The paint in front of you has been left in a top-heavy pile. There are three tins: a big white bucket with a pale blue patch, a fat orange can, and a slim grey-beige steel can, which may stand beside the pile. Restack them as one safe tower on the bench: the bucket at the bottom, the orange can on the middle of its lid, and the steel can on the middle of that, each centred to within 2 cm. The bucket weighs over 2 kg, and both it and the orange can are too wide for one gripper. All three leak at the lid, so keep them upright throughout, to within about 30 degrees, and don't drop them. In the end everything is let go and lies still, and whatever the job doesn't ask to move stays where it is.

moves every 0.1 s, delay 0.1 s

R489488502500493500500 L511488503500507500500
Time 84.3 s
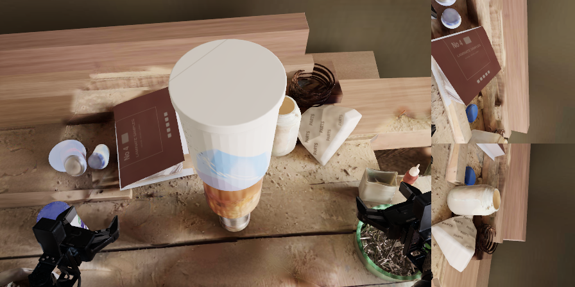C557 R576701348471528592595500530107e582727237 L415704340525529592597497474107e422730232

R478477505500486499500 L521475506500514501500
R472464508500480498500 L528460511501519502500
R467458509500477498500 L533455512501522502500
R468454511501477498500 L534453513502523502500
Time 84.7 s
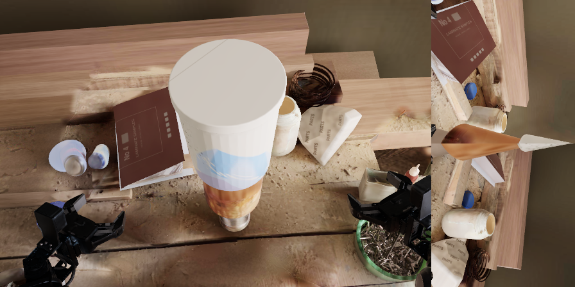C557 R564690349448530580584501554107e589721247 L427692343548530582587497450107e413724242

R467456511501477498500 L533454512501523502500
R468457510500477498500 L532455512501523502500
R468457510500476498500e525455540 L532454512501523502500
R469456510501476498500e521452538 L532454512501523502500e479454541
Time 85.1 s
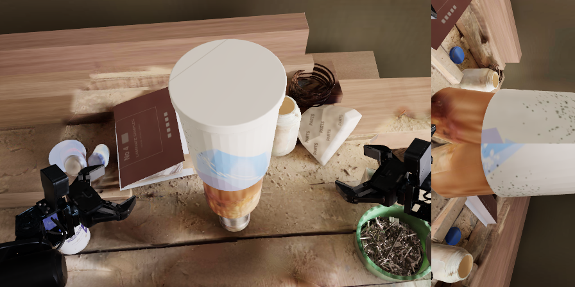C557 R549674352424531557560501580107e598706264 L441676347573531561565498424107e402710259

R470458510501477498500 L532454512502523502500e484451540
R468457509500477498500 L530454512502523503500
R467457509500476498500 L533455511501523502500
R467455510501476499500 L533454512501523502500
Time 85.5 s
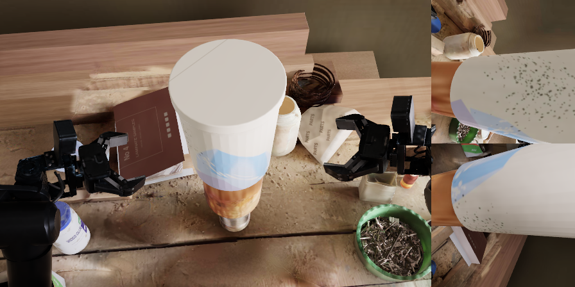C557 R536659354409533527528500596107e600688279 L454659351589532533535499407107e399692275

R466455510500477499500 L535453512501523502500
R468458509500480499500 L532457510501520502500
R471462508501483499500 L528462509501518502500
R483477505501491499500 L515477506500510501500
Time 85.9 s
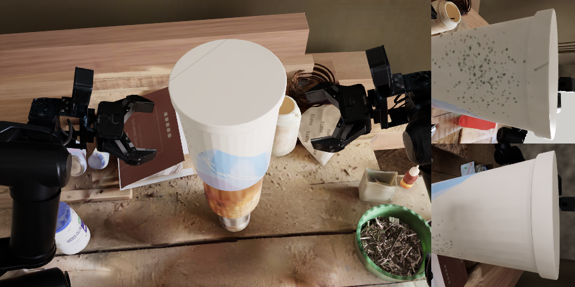C557 R524644357406534498499501600107e594672291 L467644354594534505506500400107e403675286

R493491502 L506490503
L500497500
hold
hold
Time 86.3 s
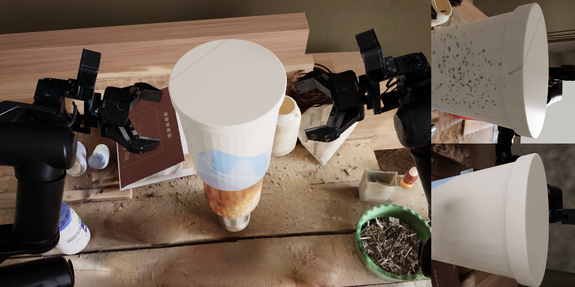C557 R522642357406534497497500600107e591668294 L468642355594534503503500400107e404668288

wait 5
Le489493495
Le478483490
L496501502e473477486
L496502503e475474486
L496502503
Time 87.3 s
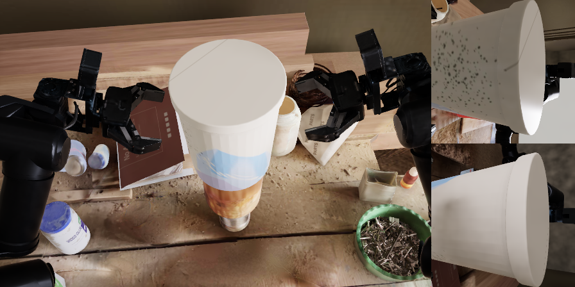C557 R522642357406534497497500600107e591668294 L469641354594533502502499400107e399663285

L496502503
hold
hold
hold
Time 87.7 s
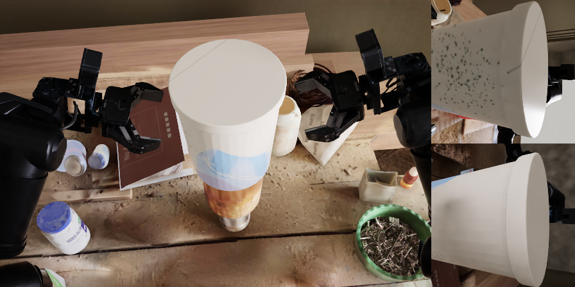C557 R522642357406534497497500600107e592666294 L468642355594534503503500400107e396660284

Re510490495
Re520480490
R504500502e524474487
R504499502
R504499502
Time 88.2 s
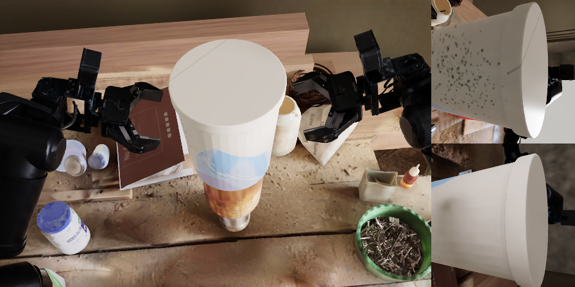C557 R522642357406534496496501600107e597661291 L468642355594534503503500400107e396660284

hold
hold
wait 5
R488500500 L511500500
R477500500 L522500501
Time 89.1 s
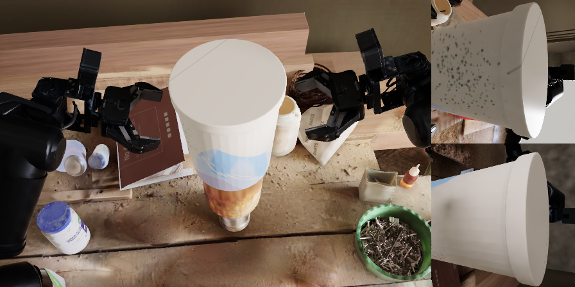C557 R521642358406534498498500600107e597660291 L469642356594534504504500400107e397660285

R468500498 L529500500
R468499499 L529499500
R474500498 L524500499
R481500498 L518500498
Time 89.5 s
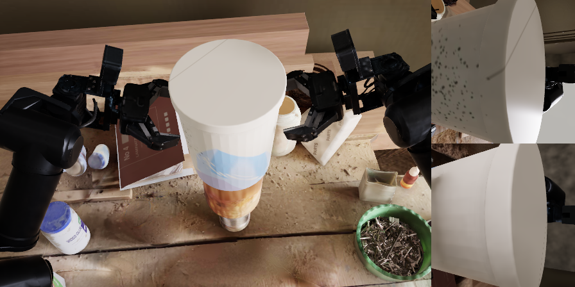C557 R510642358406534497497500600107e593660294 L479641357594534504504500400107e401660287

R487500496500498500500 L512501497
R489499495 L511500495501502500500
R492499495501498500500 L508500494
R493499495 L508500494
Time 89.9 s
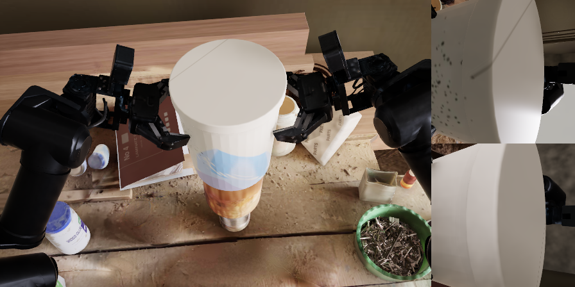C557 R508642357406534497497500600107e591660295 L481641357594535504504500400107e402660288

R493496494501497501493 L508497493501503499493
R493494494502497501493 L508495493501503499493
R493482494502497501493 L508483493501503499493
R492470493502497501490 L508471493501504499490
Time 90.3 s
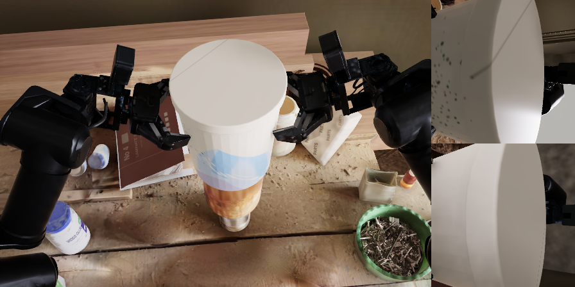C557 R508641357406535496496501600106e591659295 L482641356594535504504499400107e403658288

R492461493502497501490 L508462493503503499490
R491459493503497501490 L508460493503503499490
R491472493503497501490 L508473493503503499490
R491484493503497501490 L509484493502503499490
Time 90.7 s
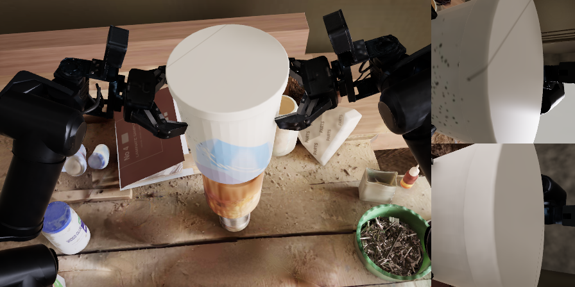C557 R508630357406535496496500600106e589653296 L481630356594535504504500400106e405653290

R491492494502497501490 L509492493502503499490
R491492493502497501490 L509493493502503499490
R491492493502497501490 L509493493502503499490
R491492493502497501490 L508492493502503499490
R491492493502497501490 L508492493502503499490
R491492493502497501490 L509493493502503499490
R491492493502497501490 L509493493502503499490
R491492493502497501490 L508492493502503499490
R491492493502497501490 L508492493502503499490
R491492493502497501490 L509493493502503499490
R491492493502497501490 L509493493502503499490
R491493481502498501490 L508493481502503499490
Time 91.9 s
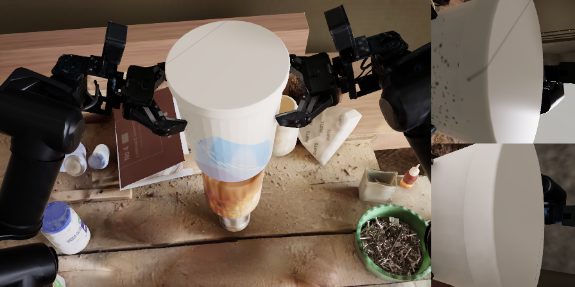C557 R508630357406535496496500600106e589652296 L481630356594535504504500400106e405652289

R492493469502498501490 L508493468502503499490
R500500500500500500490 L500500500500500500490
R500500500500500500486 L500500500500500500486
R499497506502501501486 L502501506499499500486
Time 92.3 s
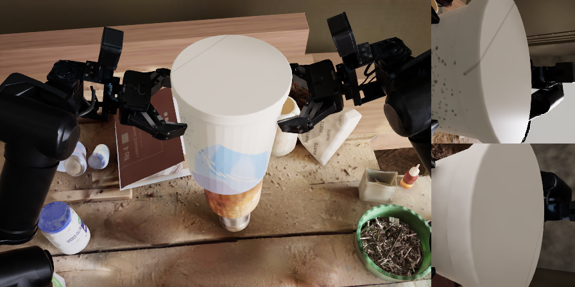C557 R511634356407537497499504600098e591653295 L479632356593536506507499400097e403653289

R497495508502499501486 L507497506500500500486
R495496504501498501486 L509496508500502500486
R493496499501498501493e496498502 L508497503501502500486
R492496495501498500493 L508497499501501499493
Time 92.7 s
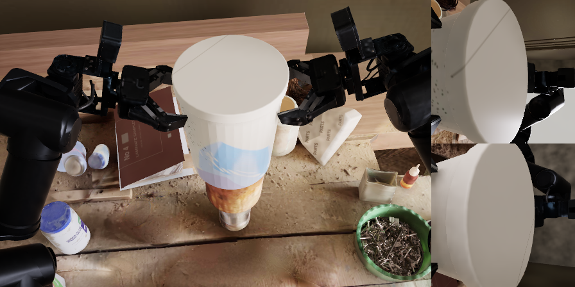C557 R512634360407536499500504600095e590653296 L479632359593536507508498400093e405652289

R491496494501498500493 L507497497501501500493
R490496493502497500490 L507498496501502500493
R490496493502497501490 L507499496
R490496493502497501490 L508498496
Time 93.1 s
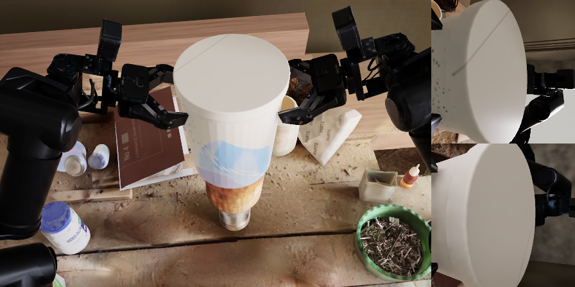C557 R513634360407536500501504600095e590653295 L479631359593536508509498400092e405652290

R490496493501497501490 L508498496
R490496493501497500490 L508498496
R490496493501497500490 L508498496
R490496492502497500506 L507499494501502499506
R489496490502496500500 L506499493
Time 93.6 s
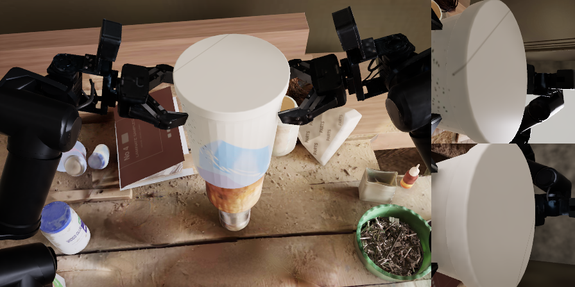C557 R513634360407536500501503600095e590653295 L479631359593536508509499400092e404652289

R488497488503496500500 L505500490502502499500
R487497486503497500500 L504501489503503499500
R487497485503497500500 L504501488503503499500
R488497486503496500500 L505501489502503499500
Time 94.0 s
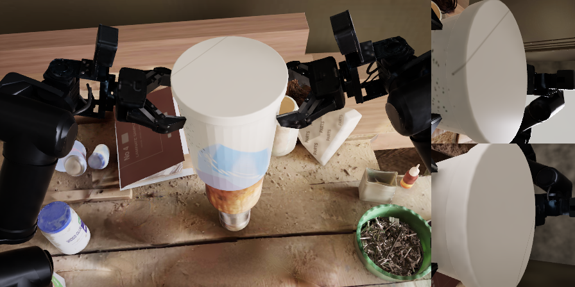C557 R511634358407537501502501600095e591653295 L477632357593535509509501400092e402654288

R489497488502496500500 L506501491502502499500
R489497488502497500500 L506501491502502499500
R489497487502497500500 L505502490502503499500
R489497488502497500500 L505502491501503499500
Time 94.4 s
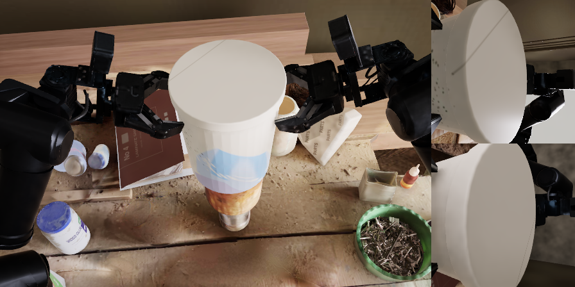C557 R511634356408538502501499600095e592654294 L477632355594534510509503400092e400655287

R489497488502496500500 L505502491501502499500
R489497488502496500500 L505502491502502499500
R490497489502497500500 L506502493
R491497491502497501500 L507501495
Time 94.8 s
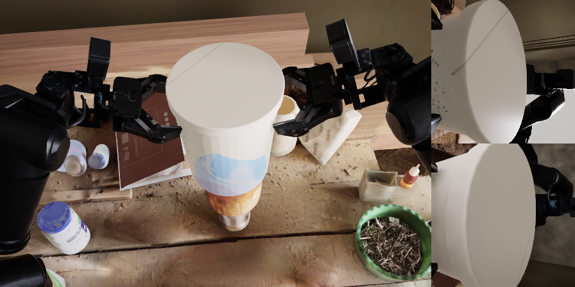C557 R510634354408539502501498600095e593655294 L476632354594533510509504401092e399657286

R491497492501497501500 L507501496
R491497493501497501500 L507501496
R491497493501497500500 L507501496
R491497493501497500500 L507501496
R491497493501497500500 L507501496
R491497493501497501500 L507501496
R491497493501497501500 L507501496
R491497493501497500500 L507501496
R491497493501497500500 L507501496
R491497493501497500500 L507501496
R491497493501497501500 L507501496
R491497493501496501500 L507501496
R491497492501496501514 L507502495500502499514
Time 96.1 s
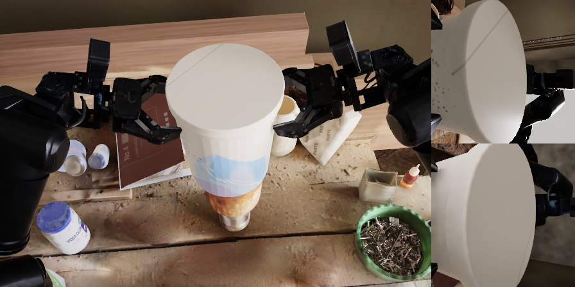C557 R510634354408538502501498600095e593655294 L476632353594533510509505401092e398657286

R490498490501497500500 L506502493
R492498492501498500507 L503503495500502500506
R499499498 L499503500
R504500499 L495503500499500500504
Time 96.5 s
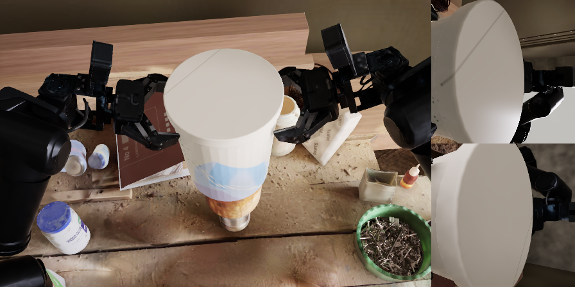C557 R508634352408538500499497600106e593655294 L477632352594532508507505400103e398657285

R507500500 L492504500
R509504500499499501500 L491509500498501500500
R508507501499499502500 L493514500497502500500
R507509502499499502500 L494517501497501501500
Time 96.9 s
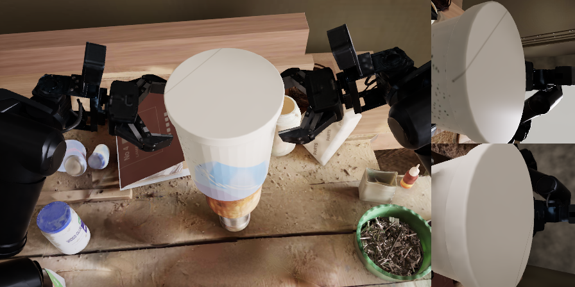C557 R510635352407537498497497600105e594656293 L474633351594532507506504400106e397658285

R504505501 L496513501
R504504501499499501500 L497510500498501501500
R504504500 L498510500
R504505501499500502500 L497511501498501500500
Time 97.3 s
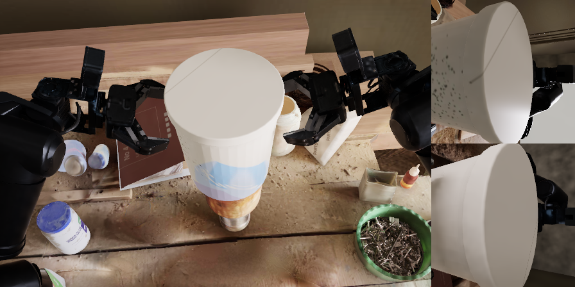C557 R512637352407536497496498600105e595658293 L473636351594533505505503400106e396659284

R504504500 L496512500497501500500
R504505500499499501500 L496512501497501501500
R503504500 L497511501
R502503501 L499508501
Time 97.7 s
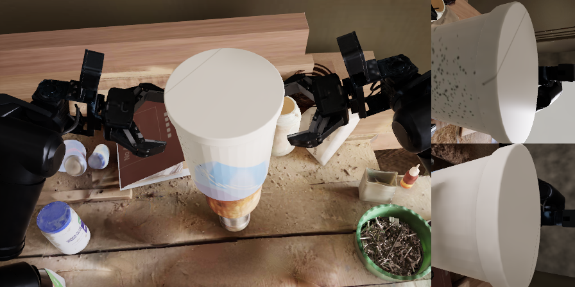C557 R513638352406534495495499600105e596659292 L471638351594534504504501400106e396660283

R501502501 L500507500
L500506500
L500505500
L500504500
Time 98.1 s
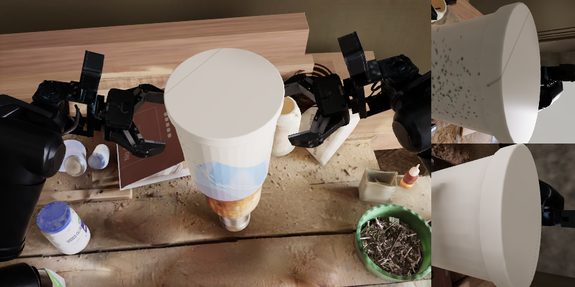C557 R514639352406534495495499600105e596660292 L471639351594534504504501400106e395660283

L500505500
L501505500
L501505500
L501505500
L501504500
L501504500
L501503500
L501503500
L501503500
L501503500
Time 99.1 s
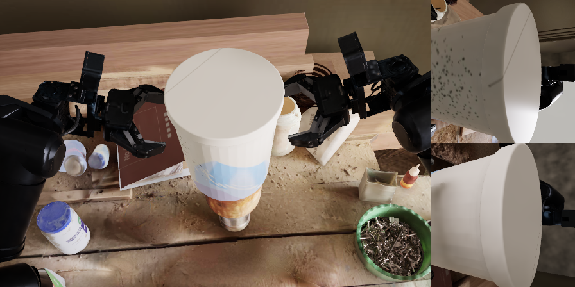C557 R514639352406534495495499600105e596660292 L471639351594534504504501400106e395660283

L500502499
hold
hold
hold
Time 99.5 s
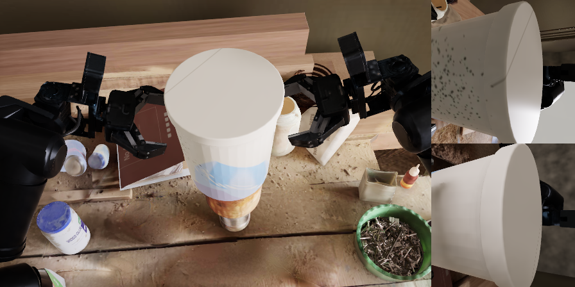C557 R514639352406534495495499600105e596660292 L471640351594534503503500400106e396661284

hold
R490505499500501501500 L512503499
R481511498499502501500 L524506497
R479508495 L525504496
R484502496 L517501498
R489498496501498500500 L511498498
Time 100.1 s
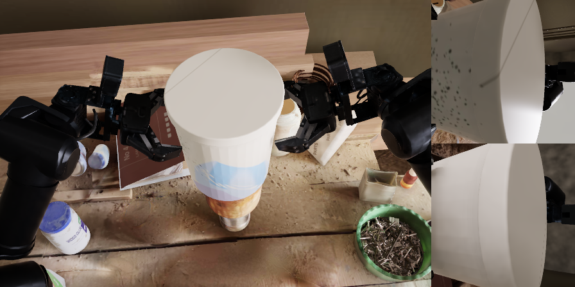C557 R507642352406534497497501600105e595662293 L479642351594534503504500400106e398662285

R491498495 L509498496500502500500
R493498495 L507498495
R493497494501498500500 L507497495
R494495495501497501486 L507495495501502499493
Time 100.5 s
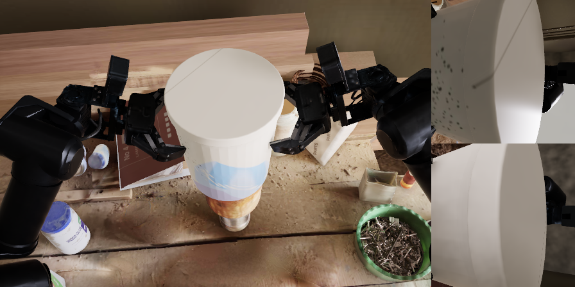C557 R506642351406534497497500600107e594662293 L480642351594534503504499400107e399662286

R495493495501497501493 L507493495502502499493
R494481494502497501486 L507482494502503499493
R494469493502498501493 L506470494502503499490
R494457487503498502493 L507456488503502499490
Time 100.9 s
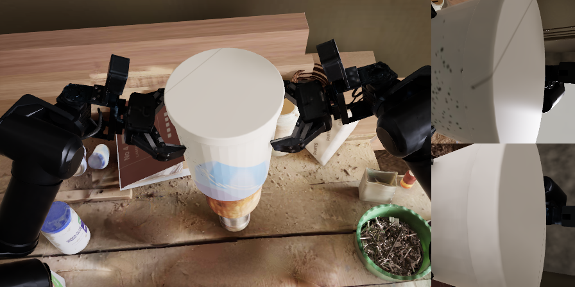C557 R506639352406535496497502600105e593660294 L480640351594535502504497400107e399660286

R494452481503497502493 L507449482504502499490
R494461470503497502490 L507458470505503498490
R495471460503497502490 L507468461504503498490
R496482463503497501490 L507479463504503499490
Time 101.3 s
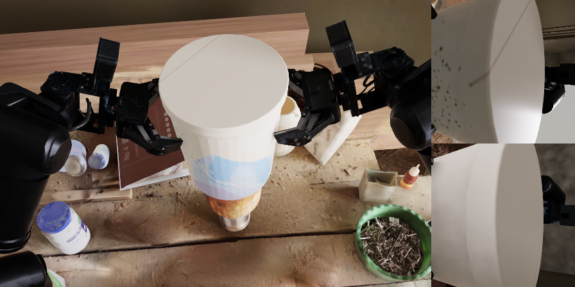C557 R507628344406534497497501600105e593655294 L480628343594535504505498400106e399655286

R496489463503497501490 L507487463504503499490
R496493459502498501490 L506491459503503499490
R497494460503498501490 L506492460503503499490
R498497461503497501490 L506495461503502498490
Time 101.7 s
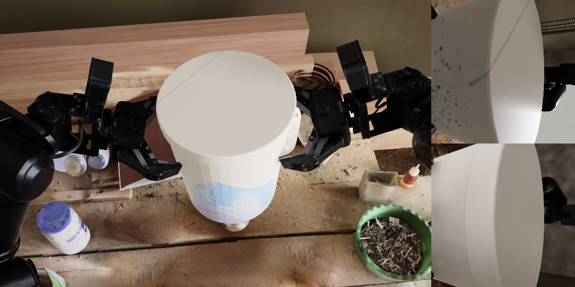C557 R508626331406534497497501600105e597657291 L481626330594535504505499400106e395657283

R498501460502497502490 L506499460503502498490
R497501463502498502490e515505489 L505500463503503499490e486503488
R497509466502498502490e520507484 L505507467503503499490e481505483
R498517469502498501490 L505515469502502499490
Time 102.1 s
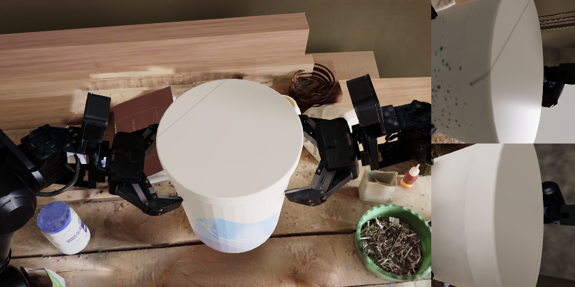C557 R508629318406534497497501600105e602662287 L481629317594535504504499400106e391661279

R498518472 L505516472502502498490
R497521480502498502490 L505520480502502498490
R497526484502498502490e518519478 L505525485502502497490e482517478
R497526487e517517478 L505525487501502498490e483515477
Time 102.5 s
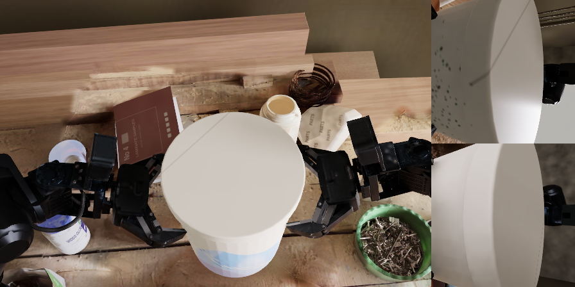C557 R509640311406534497497500600105e608668281 L482640310594534504505500400106e385667273

R497529490 L504528490
R497531493 L505530494501502498490
R496528494501498502490 L505527495502502497490
R496528494501498502490 L505527495501502497490
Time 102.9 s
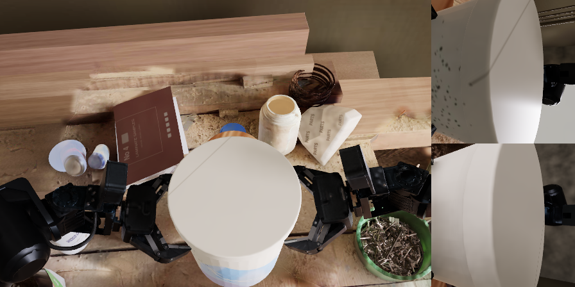C557 R509654310406535497497500600105e614675273 L482654309594535504505499400106e381674264

R496529494501498503490 L505528494502502498490
R496527493501498502490 L505526494501502498490
R495527493 L505526494501502498490
R495528493501498503490 L505527494502502497490
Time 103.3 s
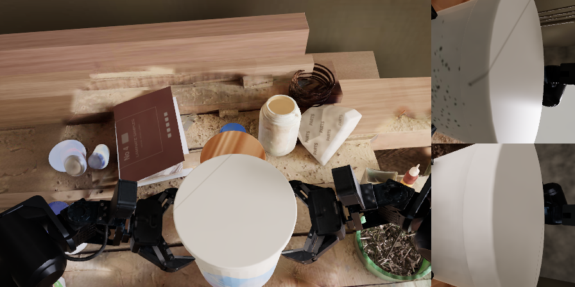C557 R509667310406535497497500600105e616682266 L482667309593535504505500400106e378680257

R495527493501498503490 L505525494501502497490
R495528492500498502490 L506526493501503497490
R494529493501498502490 L506528494501503497490
R494527492500497502490 L506526493500502498490
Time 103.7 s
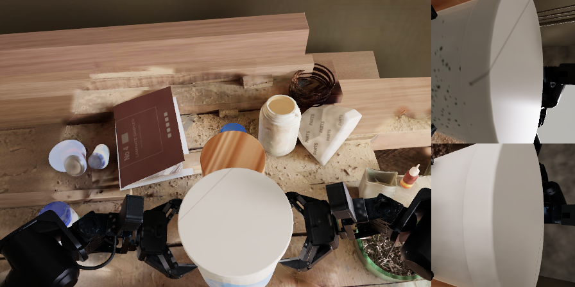C557 R509681310406535498497499600105e618687259 L482680309594535504504501400106e377685250

R494527491500497503490 L506526492500502498490
R494527491501497503490 L507527493501503497490
R494525491500497503490 L507525492500503497490
R493525491500497503490 L507525492500503497490
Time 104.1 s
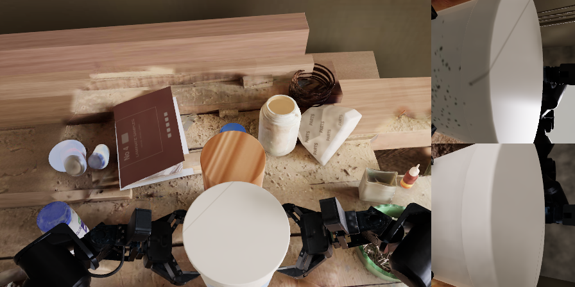C557 R509694310406535498497499600105e618690253 L482694309593535504505500400106e377689245

R492526491500497503490 L507526493501503496490
R492524490500497503490 L508523492500502496490
R492523491500497504490 L508523493501502496490
R491523493501498505490 L509524494502502496490
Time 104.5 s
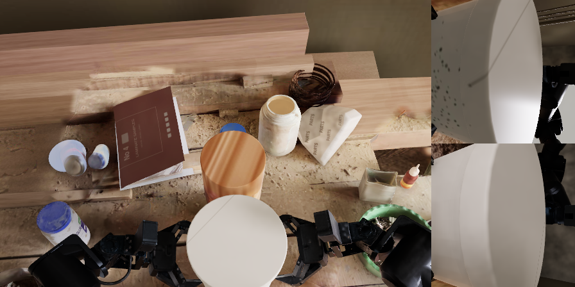C557 R509707310407536497497499600105e618694249 L482707308593535504504501400106e377693240

R491522492500498504490 L509522494500502496490
R490521493500498504490 L509522494500502496490
R490520494501498505490 L510521496502502496490
R490516493500498505490 L510516495501502496490
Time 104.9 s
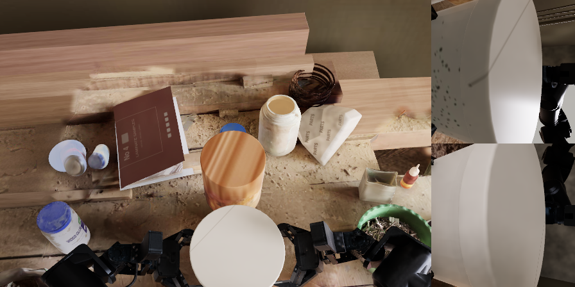C557 R510721310407536498497499600105e616698246 L482721308593536504504500400105e379697238

R489509493500498505490 L510509495501502495490
R489505495501497505490 L510505496502502495490
R489498495501497505490 L510499496502502496490
R489496494501498505490 L510496496502502496490
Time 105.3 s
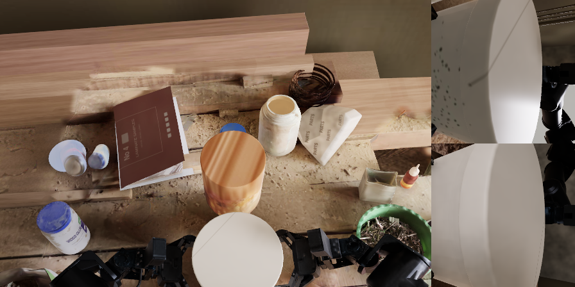C557 R510729309407536497497501600105e615701245 L482729308593536504505499400105e381699237

R489496495502498505490 L510496496502502495490
R489494494501498504490 L510495496502502495490
R500500500500500500490 L500500500500500500490
R500500500 L500500500
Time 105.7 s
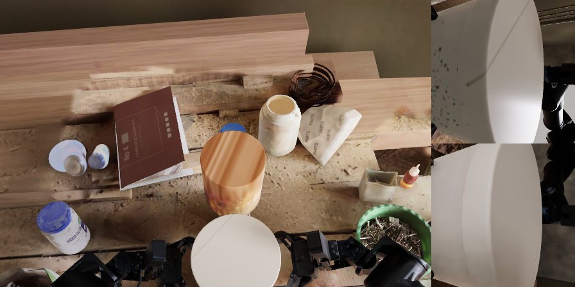C557 R509730310406535497497500600105e614702244 L481730308593535504504500400105e381700236

R498494499 L500495499
R498494499 L501494499
R497494499 L502495500
R497494499 L503495500
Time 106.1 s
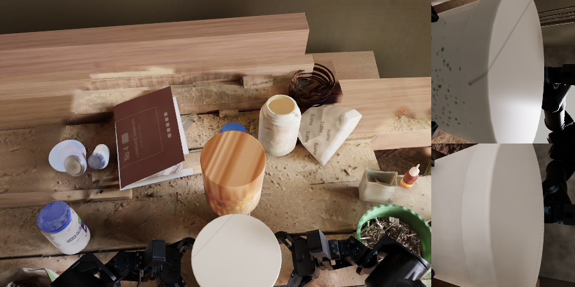C557 R510730310407536497497501600103e614701244 L481730308593537504505499400102e380699236

R497494499 L503495500
R500496500501500503514 L500497502502501498514
R504497502501499503500 L497498505502501497500
R515489503500499499500 L487490506501501501500
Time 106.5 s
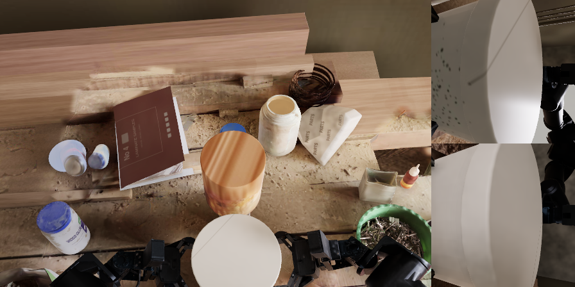C557 R510730309406533496496500600105e615700244 L480730308594534504504501400105e379698236

R524480506500501496500 L477482505500500504500
R531466516502501493500 L470465516502500507500
R532459523502500491500 L469456525502500509500
R520454542503500491500 L482451544504499508500
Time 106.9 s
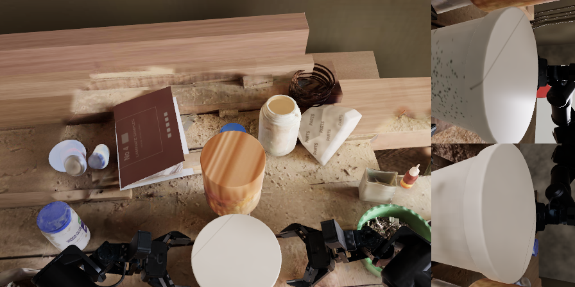C557 R521720314409541496496502600106e618694249 L470720312591542502503497400106e378693240

R507453555503500492500 L495452557504499507500
R497453563503500495500 L505453564503500506500
R494453565503500496500 L508454566503500505500
R492458566503501497500 L510457567503500503500
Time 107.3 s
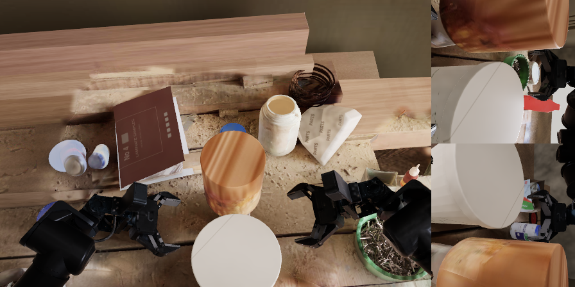C557 R522706336414551496496502600106e611690266 L468706334586552502504498400106e384690258

R491461566503500497500 L510461567503500503500
R491470553 L509469555502500502500
R492475542 L508475543502500502500
R496486522 L504486524
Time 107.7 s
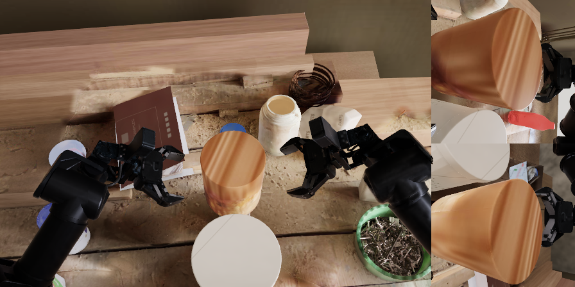C557 R520695357415553497496500600106e600685282 L471696355584555503503499400106e395685276

R497493508 L503491509
R499498501 L501495502
L501496501
L501496501
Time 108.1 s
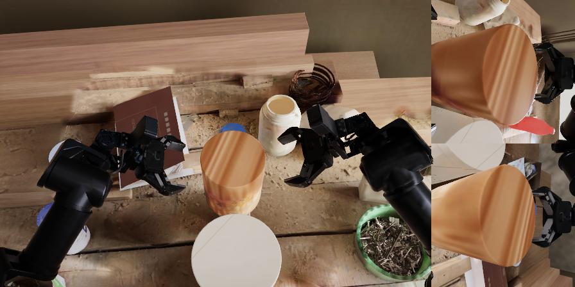C557 R519693359415553497496499600106e597683285 L471694357583555503503500400106e397683279

L501496501
L501496501
L501496502
L501497501
L500498501
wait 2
R490502499500500499494 L511501500500500499494
R480505498499500498494 L521503500500500499494
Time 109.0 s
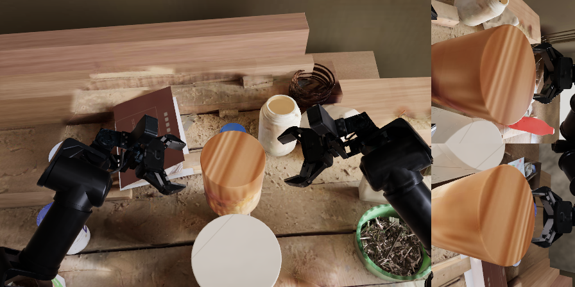C557 R518694359416553498497499600106e596683286 L472694358584555504504501400105e398683280

R474507496499500498489 L527506498499500500489
R474506497500500499492 L527507497499500500492
R480503497500499500495 L521503498500500500495
R485501498 L515501498
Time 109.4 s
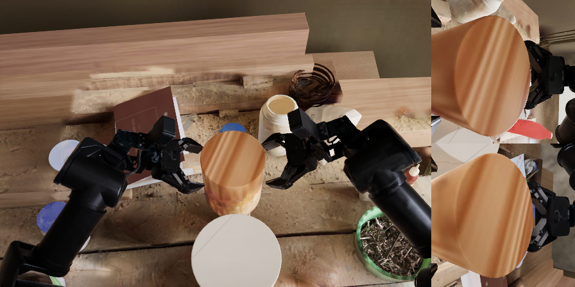C557 R509696358416555497496500600095e593684288 L482695358584554504504500400094e402684282

R490499498 L510500498500501499500
R492499497501499500500 L509499496
R494498497 L508498496500502499500
R494498496 L508498495
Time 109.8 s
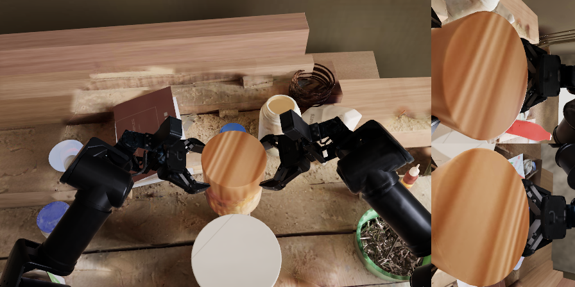C557 R507696358417555497497500600096e592684289 L484695358584554504505500400095e403685283

R494497496500498501494 L508497496500503499494
R494496497501498501494 L508496496501503499494
R494484497501498503494 L508484496501503497494
R493473497501498504504 L508473496501502496504
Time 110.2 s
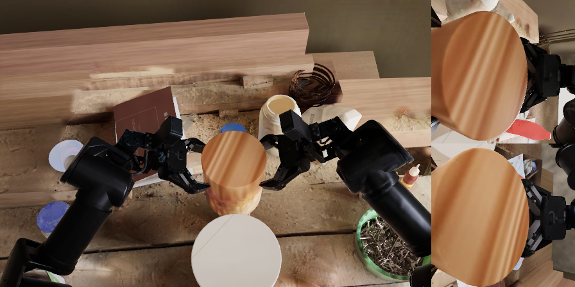C557 R507696358417555497497501600095e592683289 L484695358584554504504500400095e403684283

R493456497501498506500 L508455496501502494500
R492445498502498507500 L508444497503502493500
R492440497502498508500 L508439496503503492500
R492440496502498508500 L508440495502503492500
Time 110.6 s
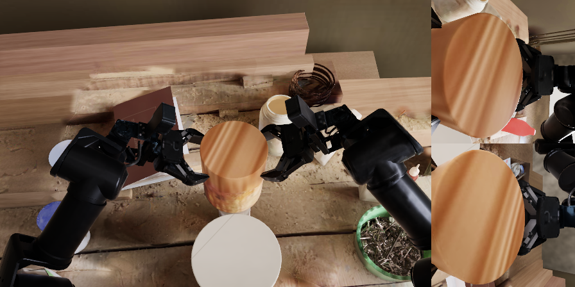C557 R506680358413549496497502600095e591679291 L484679357587548504505499400094e403680285

R492445485502498508500 L507445485502502492504
R492449475502498507500 L507449475503502493500
R493465461503498505500 L506465460503503495500
R494478452503498503500 L505478451503503497500
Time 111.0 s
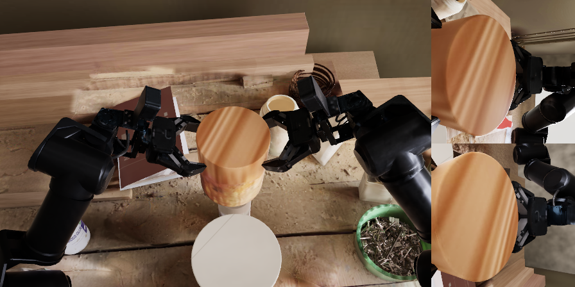C557 R506662350409542497497501600095e593677291 L484662350591541505505500400094e401677284

R495492446502498502500 L504493445501503498500
R495498446 L504499445501503499500
R496500446 L504501445501503499500
R496499447 L503501445
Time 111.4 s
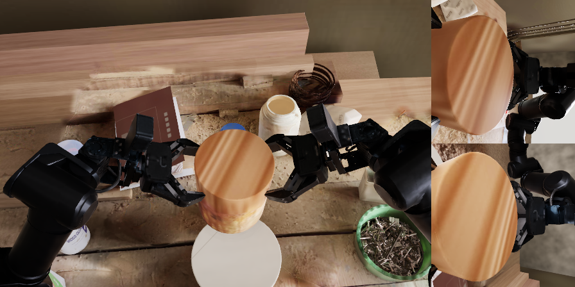C557 R506662331409541498498501600095e599681285 L484661331591541505505500400094e395681278

R496499447 L503501446
R496499448 L503501447
R497505459 L503506458
R496510470 L503512469
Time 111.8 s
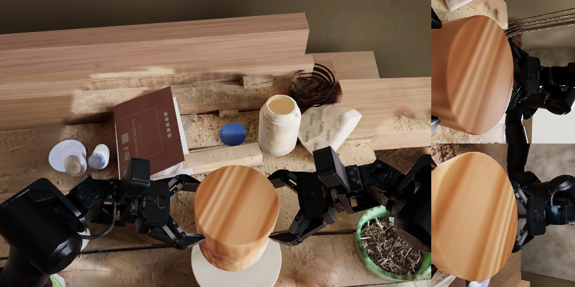C557 R506663313409542497497500600095e602686280 L485662312591541504504501400094e392686272

R497513484e513505484 L503515483e487506482
R497513492e516499484 L503515491e485501483
R498513496 L504514495
R497513496 L504514495
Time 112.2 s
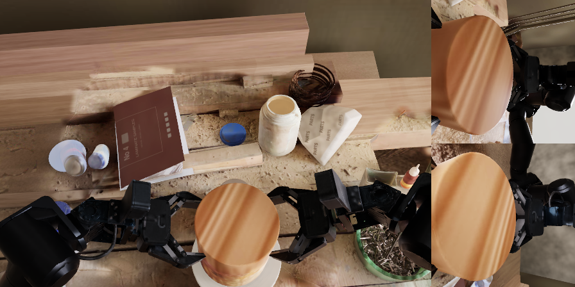C557 R506669309409541497497500600095e605689275 L485668309591541504504501400094e388689267

R497508497 L503509496
R498506497499499500500 L503506496499501499500
R501505497499500499514e507495495 L500505496499500500514e494497494
R505505499499500499512e509494493 L497505498499500501513e492495493
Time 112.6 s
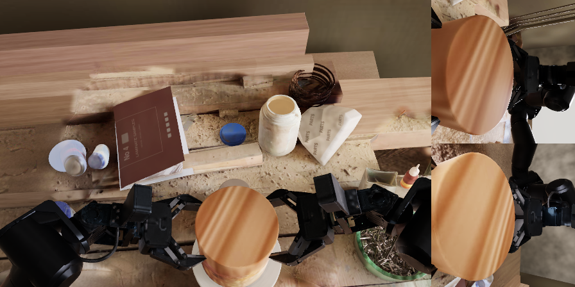C557 R506671309409540497496500600097e607690272 L485670309592540505505501400096e386689264

R514502500499500499510 L488502498499501501510
R521499502 L480499500
R515498502 L485500502
R506501502 L494502502
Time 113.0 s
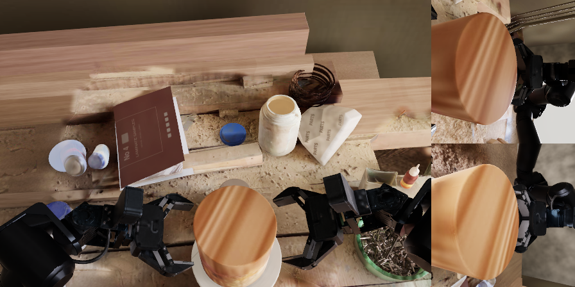C557 R511670309409541496496500600107e611688269 L480670308591541504503501400106e383687261

R501501500
hold
hold
hold
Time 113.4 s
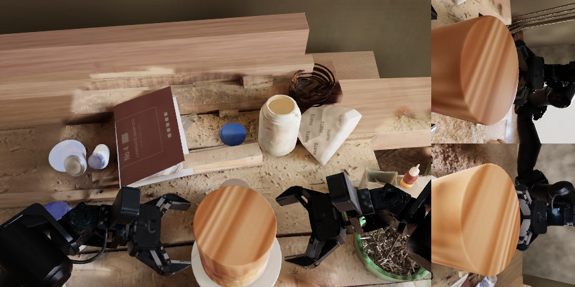C557 R511671309409541496496501600107e612688268 L479670308591541503504500400106e382687259

hold
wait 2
R511499501 L489501506
R522497502 L477503512
R533496505 L476518527499498497500
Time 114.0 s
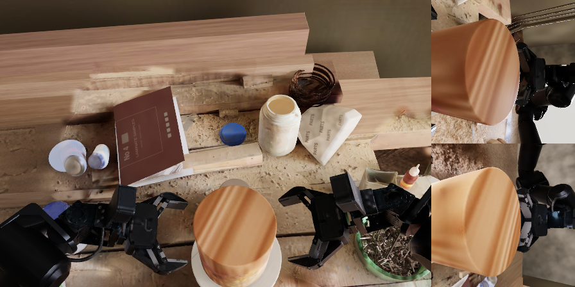C557 R515670309409541496495500600107e614686265 L475671310591541503503501400106e382688257

R538496505 L481532538499497495500
R535497506 L489546542497498494500
R530498505 L496549543498498494500
R517500503 L501552542498498493500
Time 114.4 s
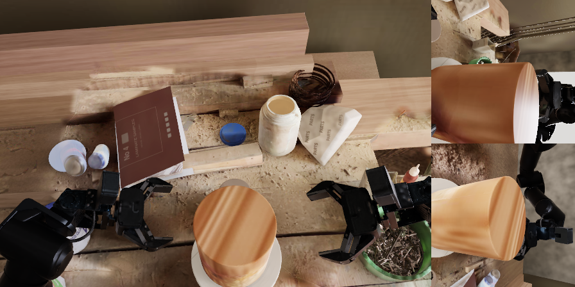C557 R528668310409541496495500600107e620683258 L469685328594534508507502400106e383694254

R507501502 L502552541498498493500
L505555537498498493500
L507556533498498492500
L510560528498499492500
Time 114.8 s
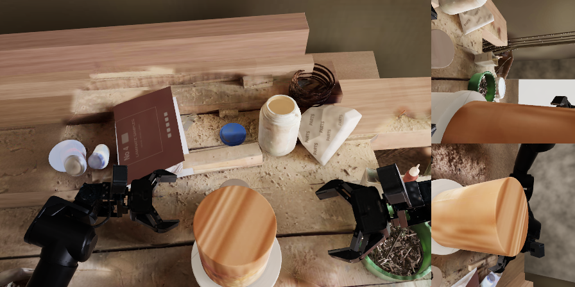C557 R530668311409541496496501600107e621683256 L469705344596524511510502401106e393704257

L512562525498498493500
L514562521499498493500
L515561518499498492500
L513551514498498494500
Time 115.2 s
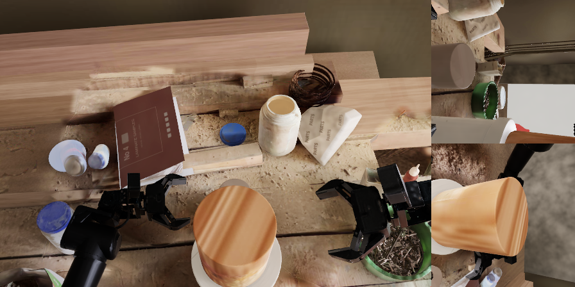C557 R530668311409541496496500600107e621683256 L473729353598514513513501401106e405712261

L511537512499498495500
L506513510501499497500
L504502505
L502494503
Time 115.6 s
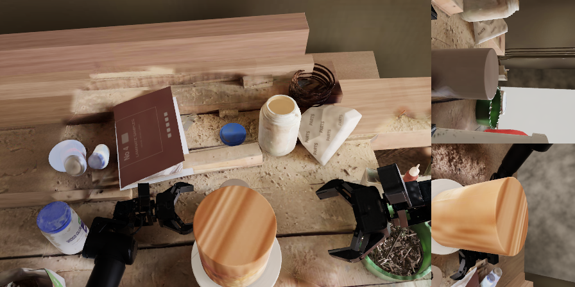C557 R530668311409541497496500600107e621683256 L475740355598510515515499401106e414715264

L502495502
L502496502
L502496502
L502496502
L502496502
L502496502
L502496502
L502496502
L501498501
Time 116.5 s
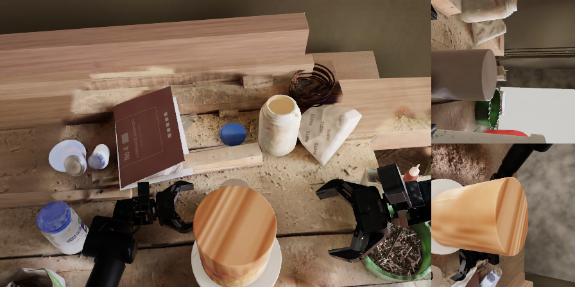C557 R530668311409541497496500600107e621683256 L475739356598510515515500401106e414715264

hold
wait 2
L515501501500500497500
L528503501501500494500
L537505500501501493500
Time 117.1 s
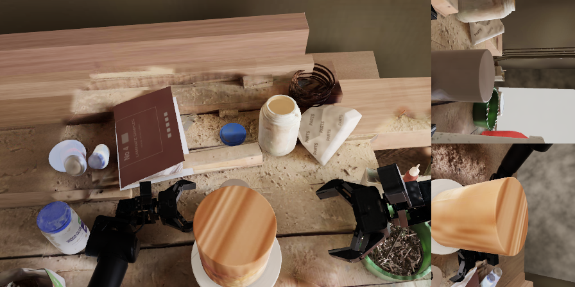C557 R530668311409541497496500600107e621683256 L480739356599506515515500401106e418715266

L537506501500500493500
L533502503500500496500
L528501503
L524498504
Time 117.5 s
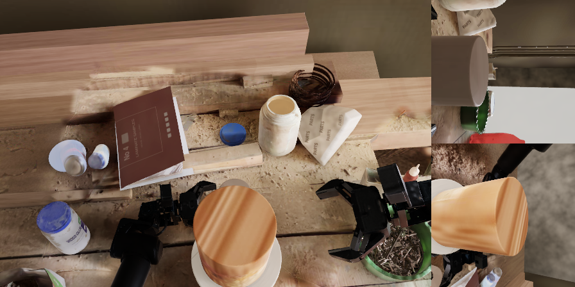C557 R530668311409541497496500600107e621683256 L493741357599500514514500401106e427717268

L524499503
L514499502500500500460e503496506
L505499501500500500460e498496504
L499502501501500501460
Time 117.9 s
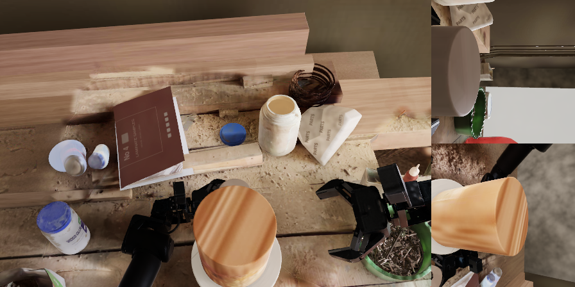C557 R530668311409541497496500600107e621683256 L500740358599499514514500401091e430716270

L498502500500500500460
L498502501500500500460
L498502500500500501460
L499490501
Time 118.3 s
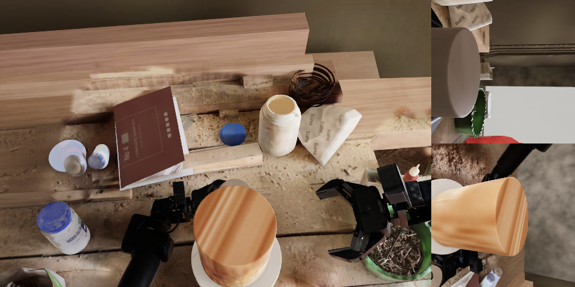C557 R530668311409541497496500600107e621683256 L500740358599499514514500401091e429715271

L498477501
L499467499
L500466498
L499479499
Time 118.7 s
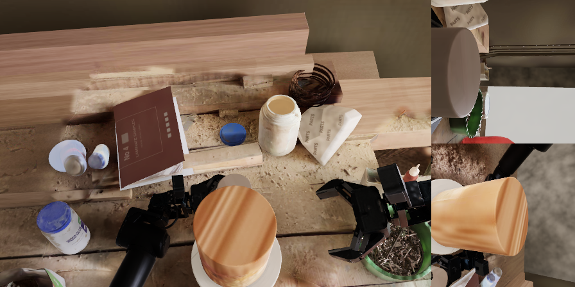C557 R530668311409541497496500600107e621683256 L500730358599501514514500401091e424715269

L498491500e491497500
L498498500e494498500
L499497501
L500494502
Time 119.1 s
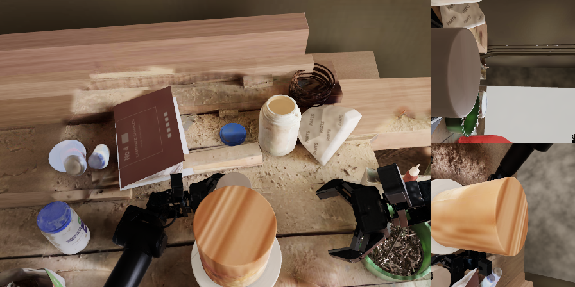C557 R530668311409541497496500600107e621683256 L499730358599501514514499401091e422715269

L500494502
L500494502
L500494502
L500494501
L500496501
L499498501
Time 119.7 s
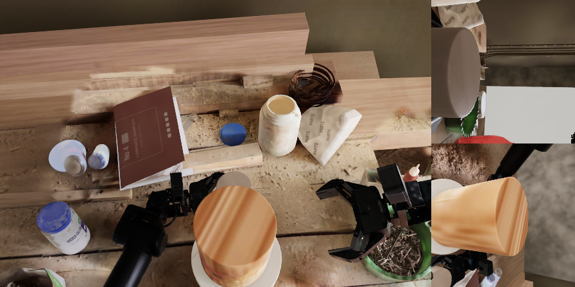C557 R530668311409541497496500600107e621683256 L500729358599500514514500401091e422715269

hold
hold
L500498500
hold
hold
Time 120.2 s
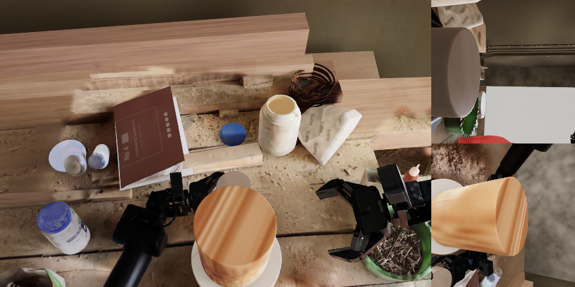C557 R530668311409541497496500600107e621683256 L500728358599500514514500401091e422715269

hold
hold
hold
hold
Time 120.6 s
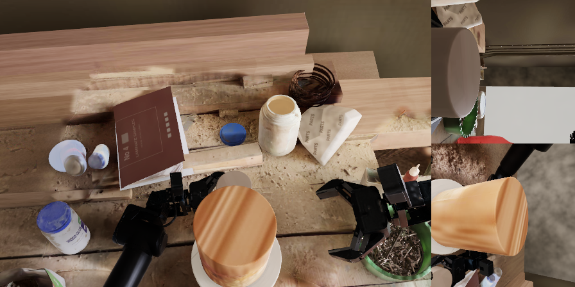C557 R530668311409541497496500600107e621683256 L500728358599500514514500401091e421714269

hold
L499483500
L499465501499501500490
L499447500501503499490
L500440501502503500490
L500436502502502500490
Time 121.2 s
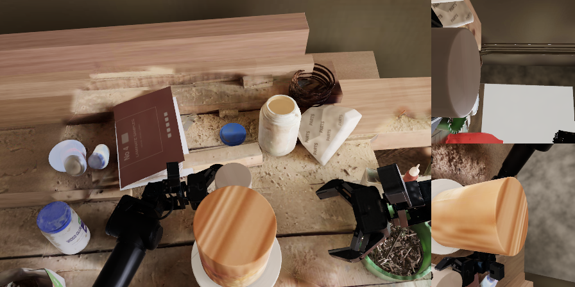C557 R530668311409541497496500600107e621683256 L499711358599500512512498401091e417711271

L500436502502503500490
L499437502502503500490
L499436502502503500490
L499436502
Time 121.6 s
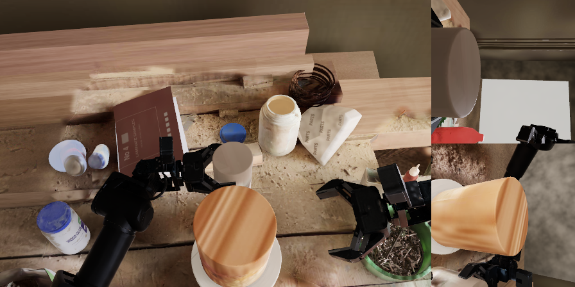C557 R530668311409541497496500600107e621683256 L499688358600500508508498400091e413703276

L499435502502502500490
L499435501502503500490
L499435502502503500490
L500435501
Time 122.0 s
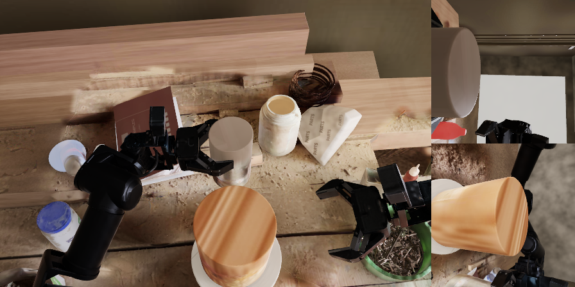C557 R530668311409541497496500600107e621683256 L499664358600500504504499400091e413692284

L499436502502502500490
L499435501502503500490
L500435501
L500436492501502499490
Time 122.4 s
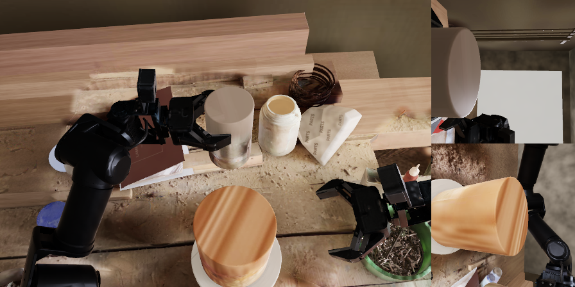C557 R530668311409541497496500600107e621683256 L499640359600501501501499400091e414679291

L500438485501503499490
L499448470501503500490
L498458458501503500490
L497476447502504500490
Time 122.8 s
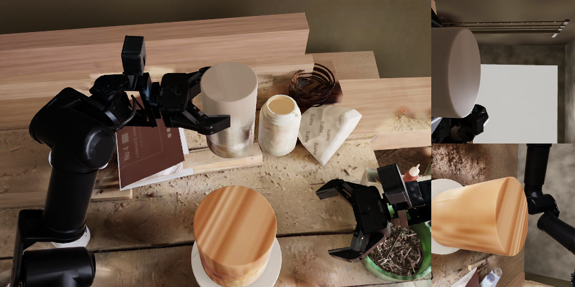C557 R530668311409541497496500600107e621683256 L500620347600500496496498400091e414670293

L496489445502503500490
L497502444
L497508445500501499490
L497511447500502499490
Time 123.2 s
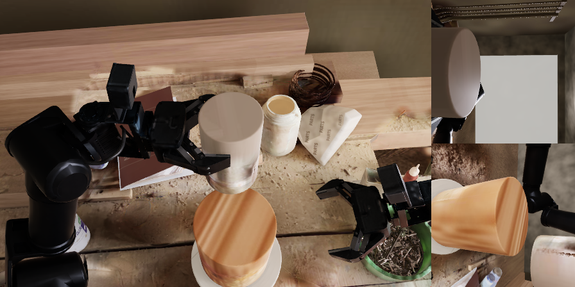C557 R530668311409541497496500600107e621683256 L500617323600500492492501400091e411674291

L497512451499502500490e488520489
L498518471e486519487
L498525493
L499524504
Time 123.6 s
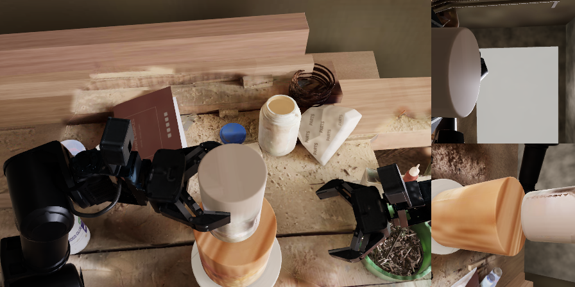C557 R530668311409541497496500600107e621683256 L499623309599501490490501401091e408681287

L499517503
L499508504
L499504503
L499502503
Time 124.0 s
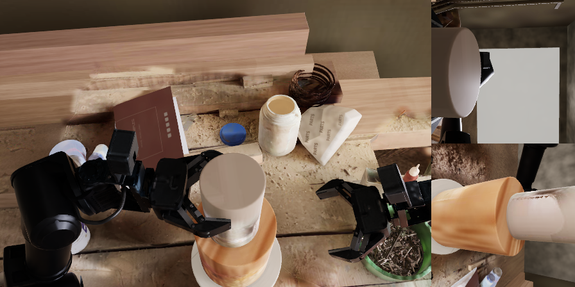C557 R530668311409541497496500600107e621683256 L499627309599501490490501401091e407685285

L499502504
L500502504
L500502504
L500502504
L500502504
L500502504
L500502503
L500502502
hold
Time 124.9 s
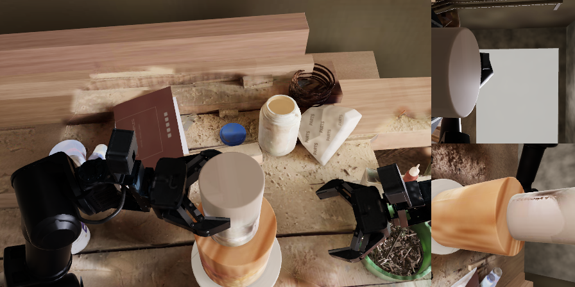C557 R530668311409541497496500600107e621683256 L499627309600500490490500400091e406685285

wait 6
L499501501500500500516
L498501501500500500516
L495501500500500500515
L492500499500500500506
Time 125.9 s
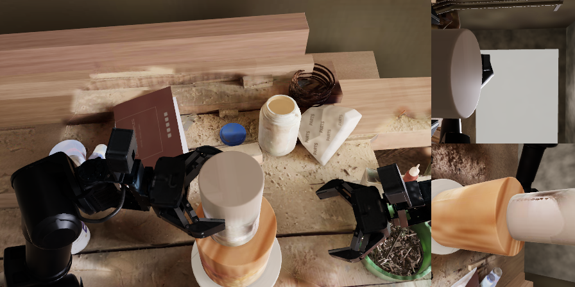C557 R530668311409541497496500600107e621683256 L498628310600500490490500400106e405685284

L482499501
L473499501
L463498504
L457498505
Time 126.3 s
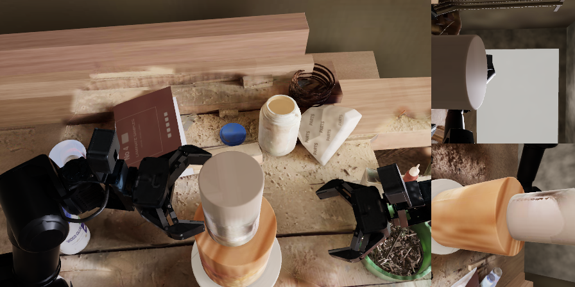C557 R530668311409541497496500600107e621683256 L489628310599500490490500401106e400685280

L460498505
L466499504
L481499502
L493499501
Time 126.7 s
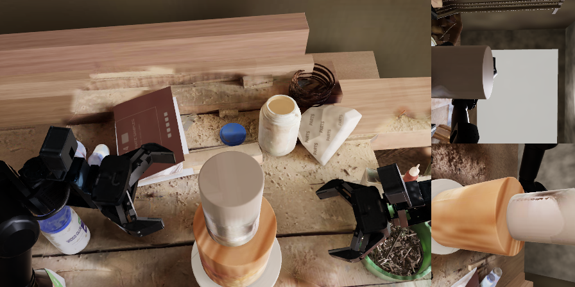C557 R530668311409541497496500600107e621683256 L476628312600500491491500400106e394684275

L499499498
L499499498
L500498498
L500498498
L500498498
L500498498
L500498498
L500498498
L500498498
L500499499
hold
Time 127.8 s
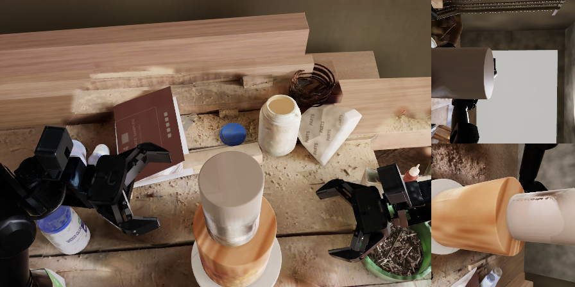C557 R530668311409541497496500600107e621683256 L475628312600500491491500400106e393684275

hold
hold
hold
hold
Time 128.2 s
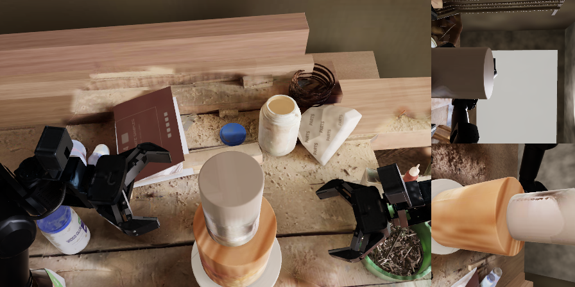C557 R530668311409541497496500600107e621683256 L475628312600500491491500400106e393684275

hold
hold
hold
hold
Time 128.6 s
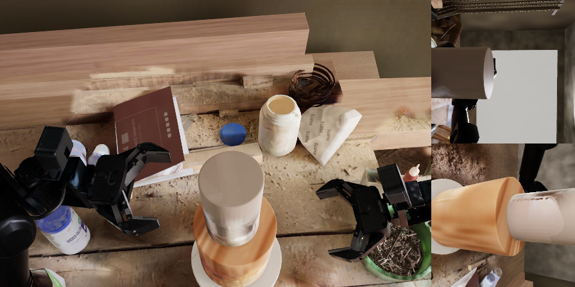C557 R530668311409541497496500600107e621683256 L475628312600500491491500400106e393684275

hold
hold
hold
hold
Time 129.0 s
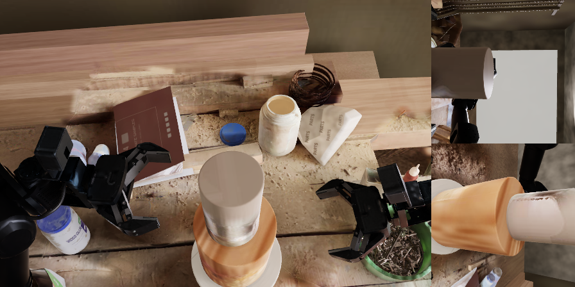C557 R530668311409541497496500600107e621683256 L475628312600500491491500400106e393684275

done
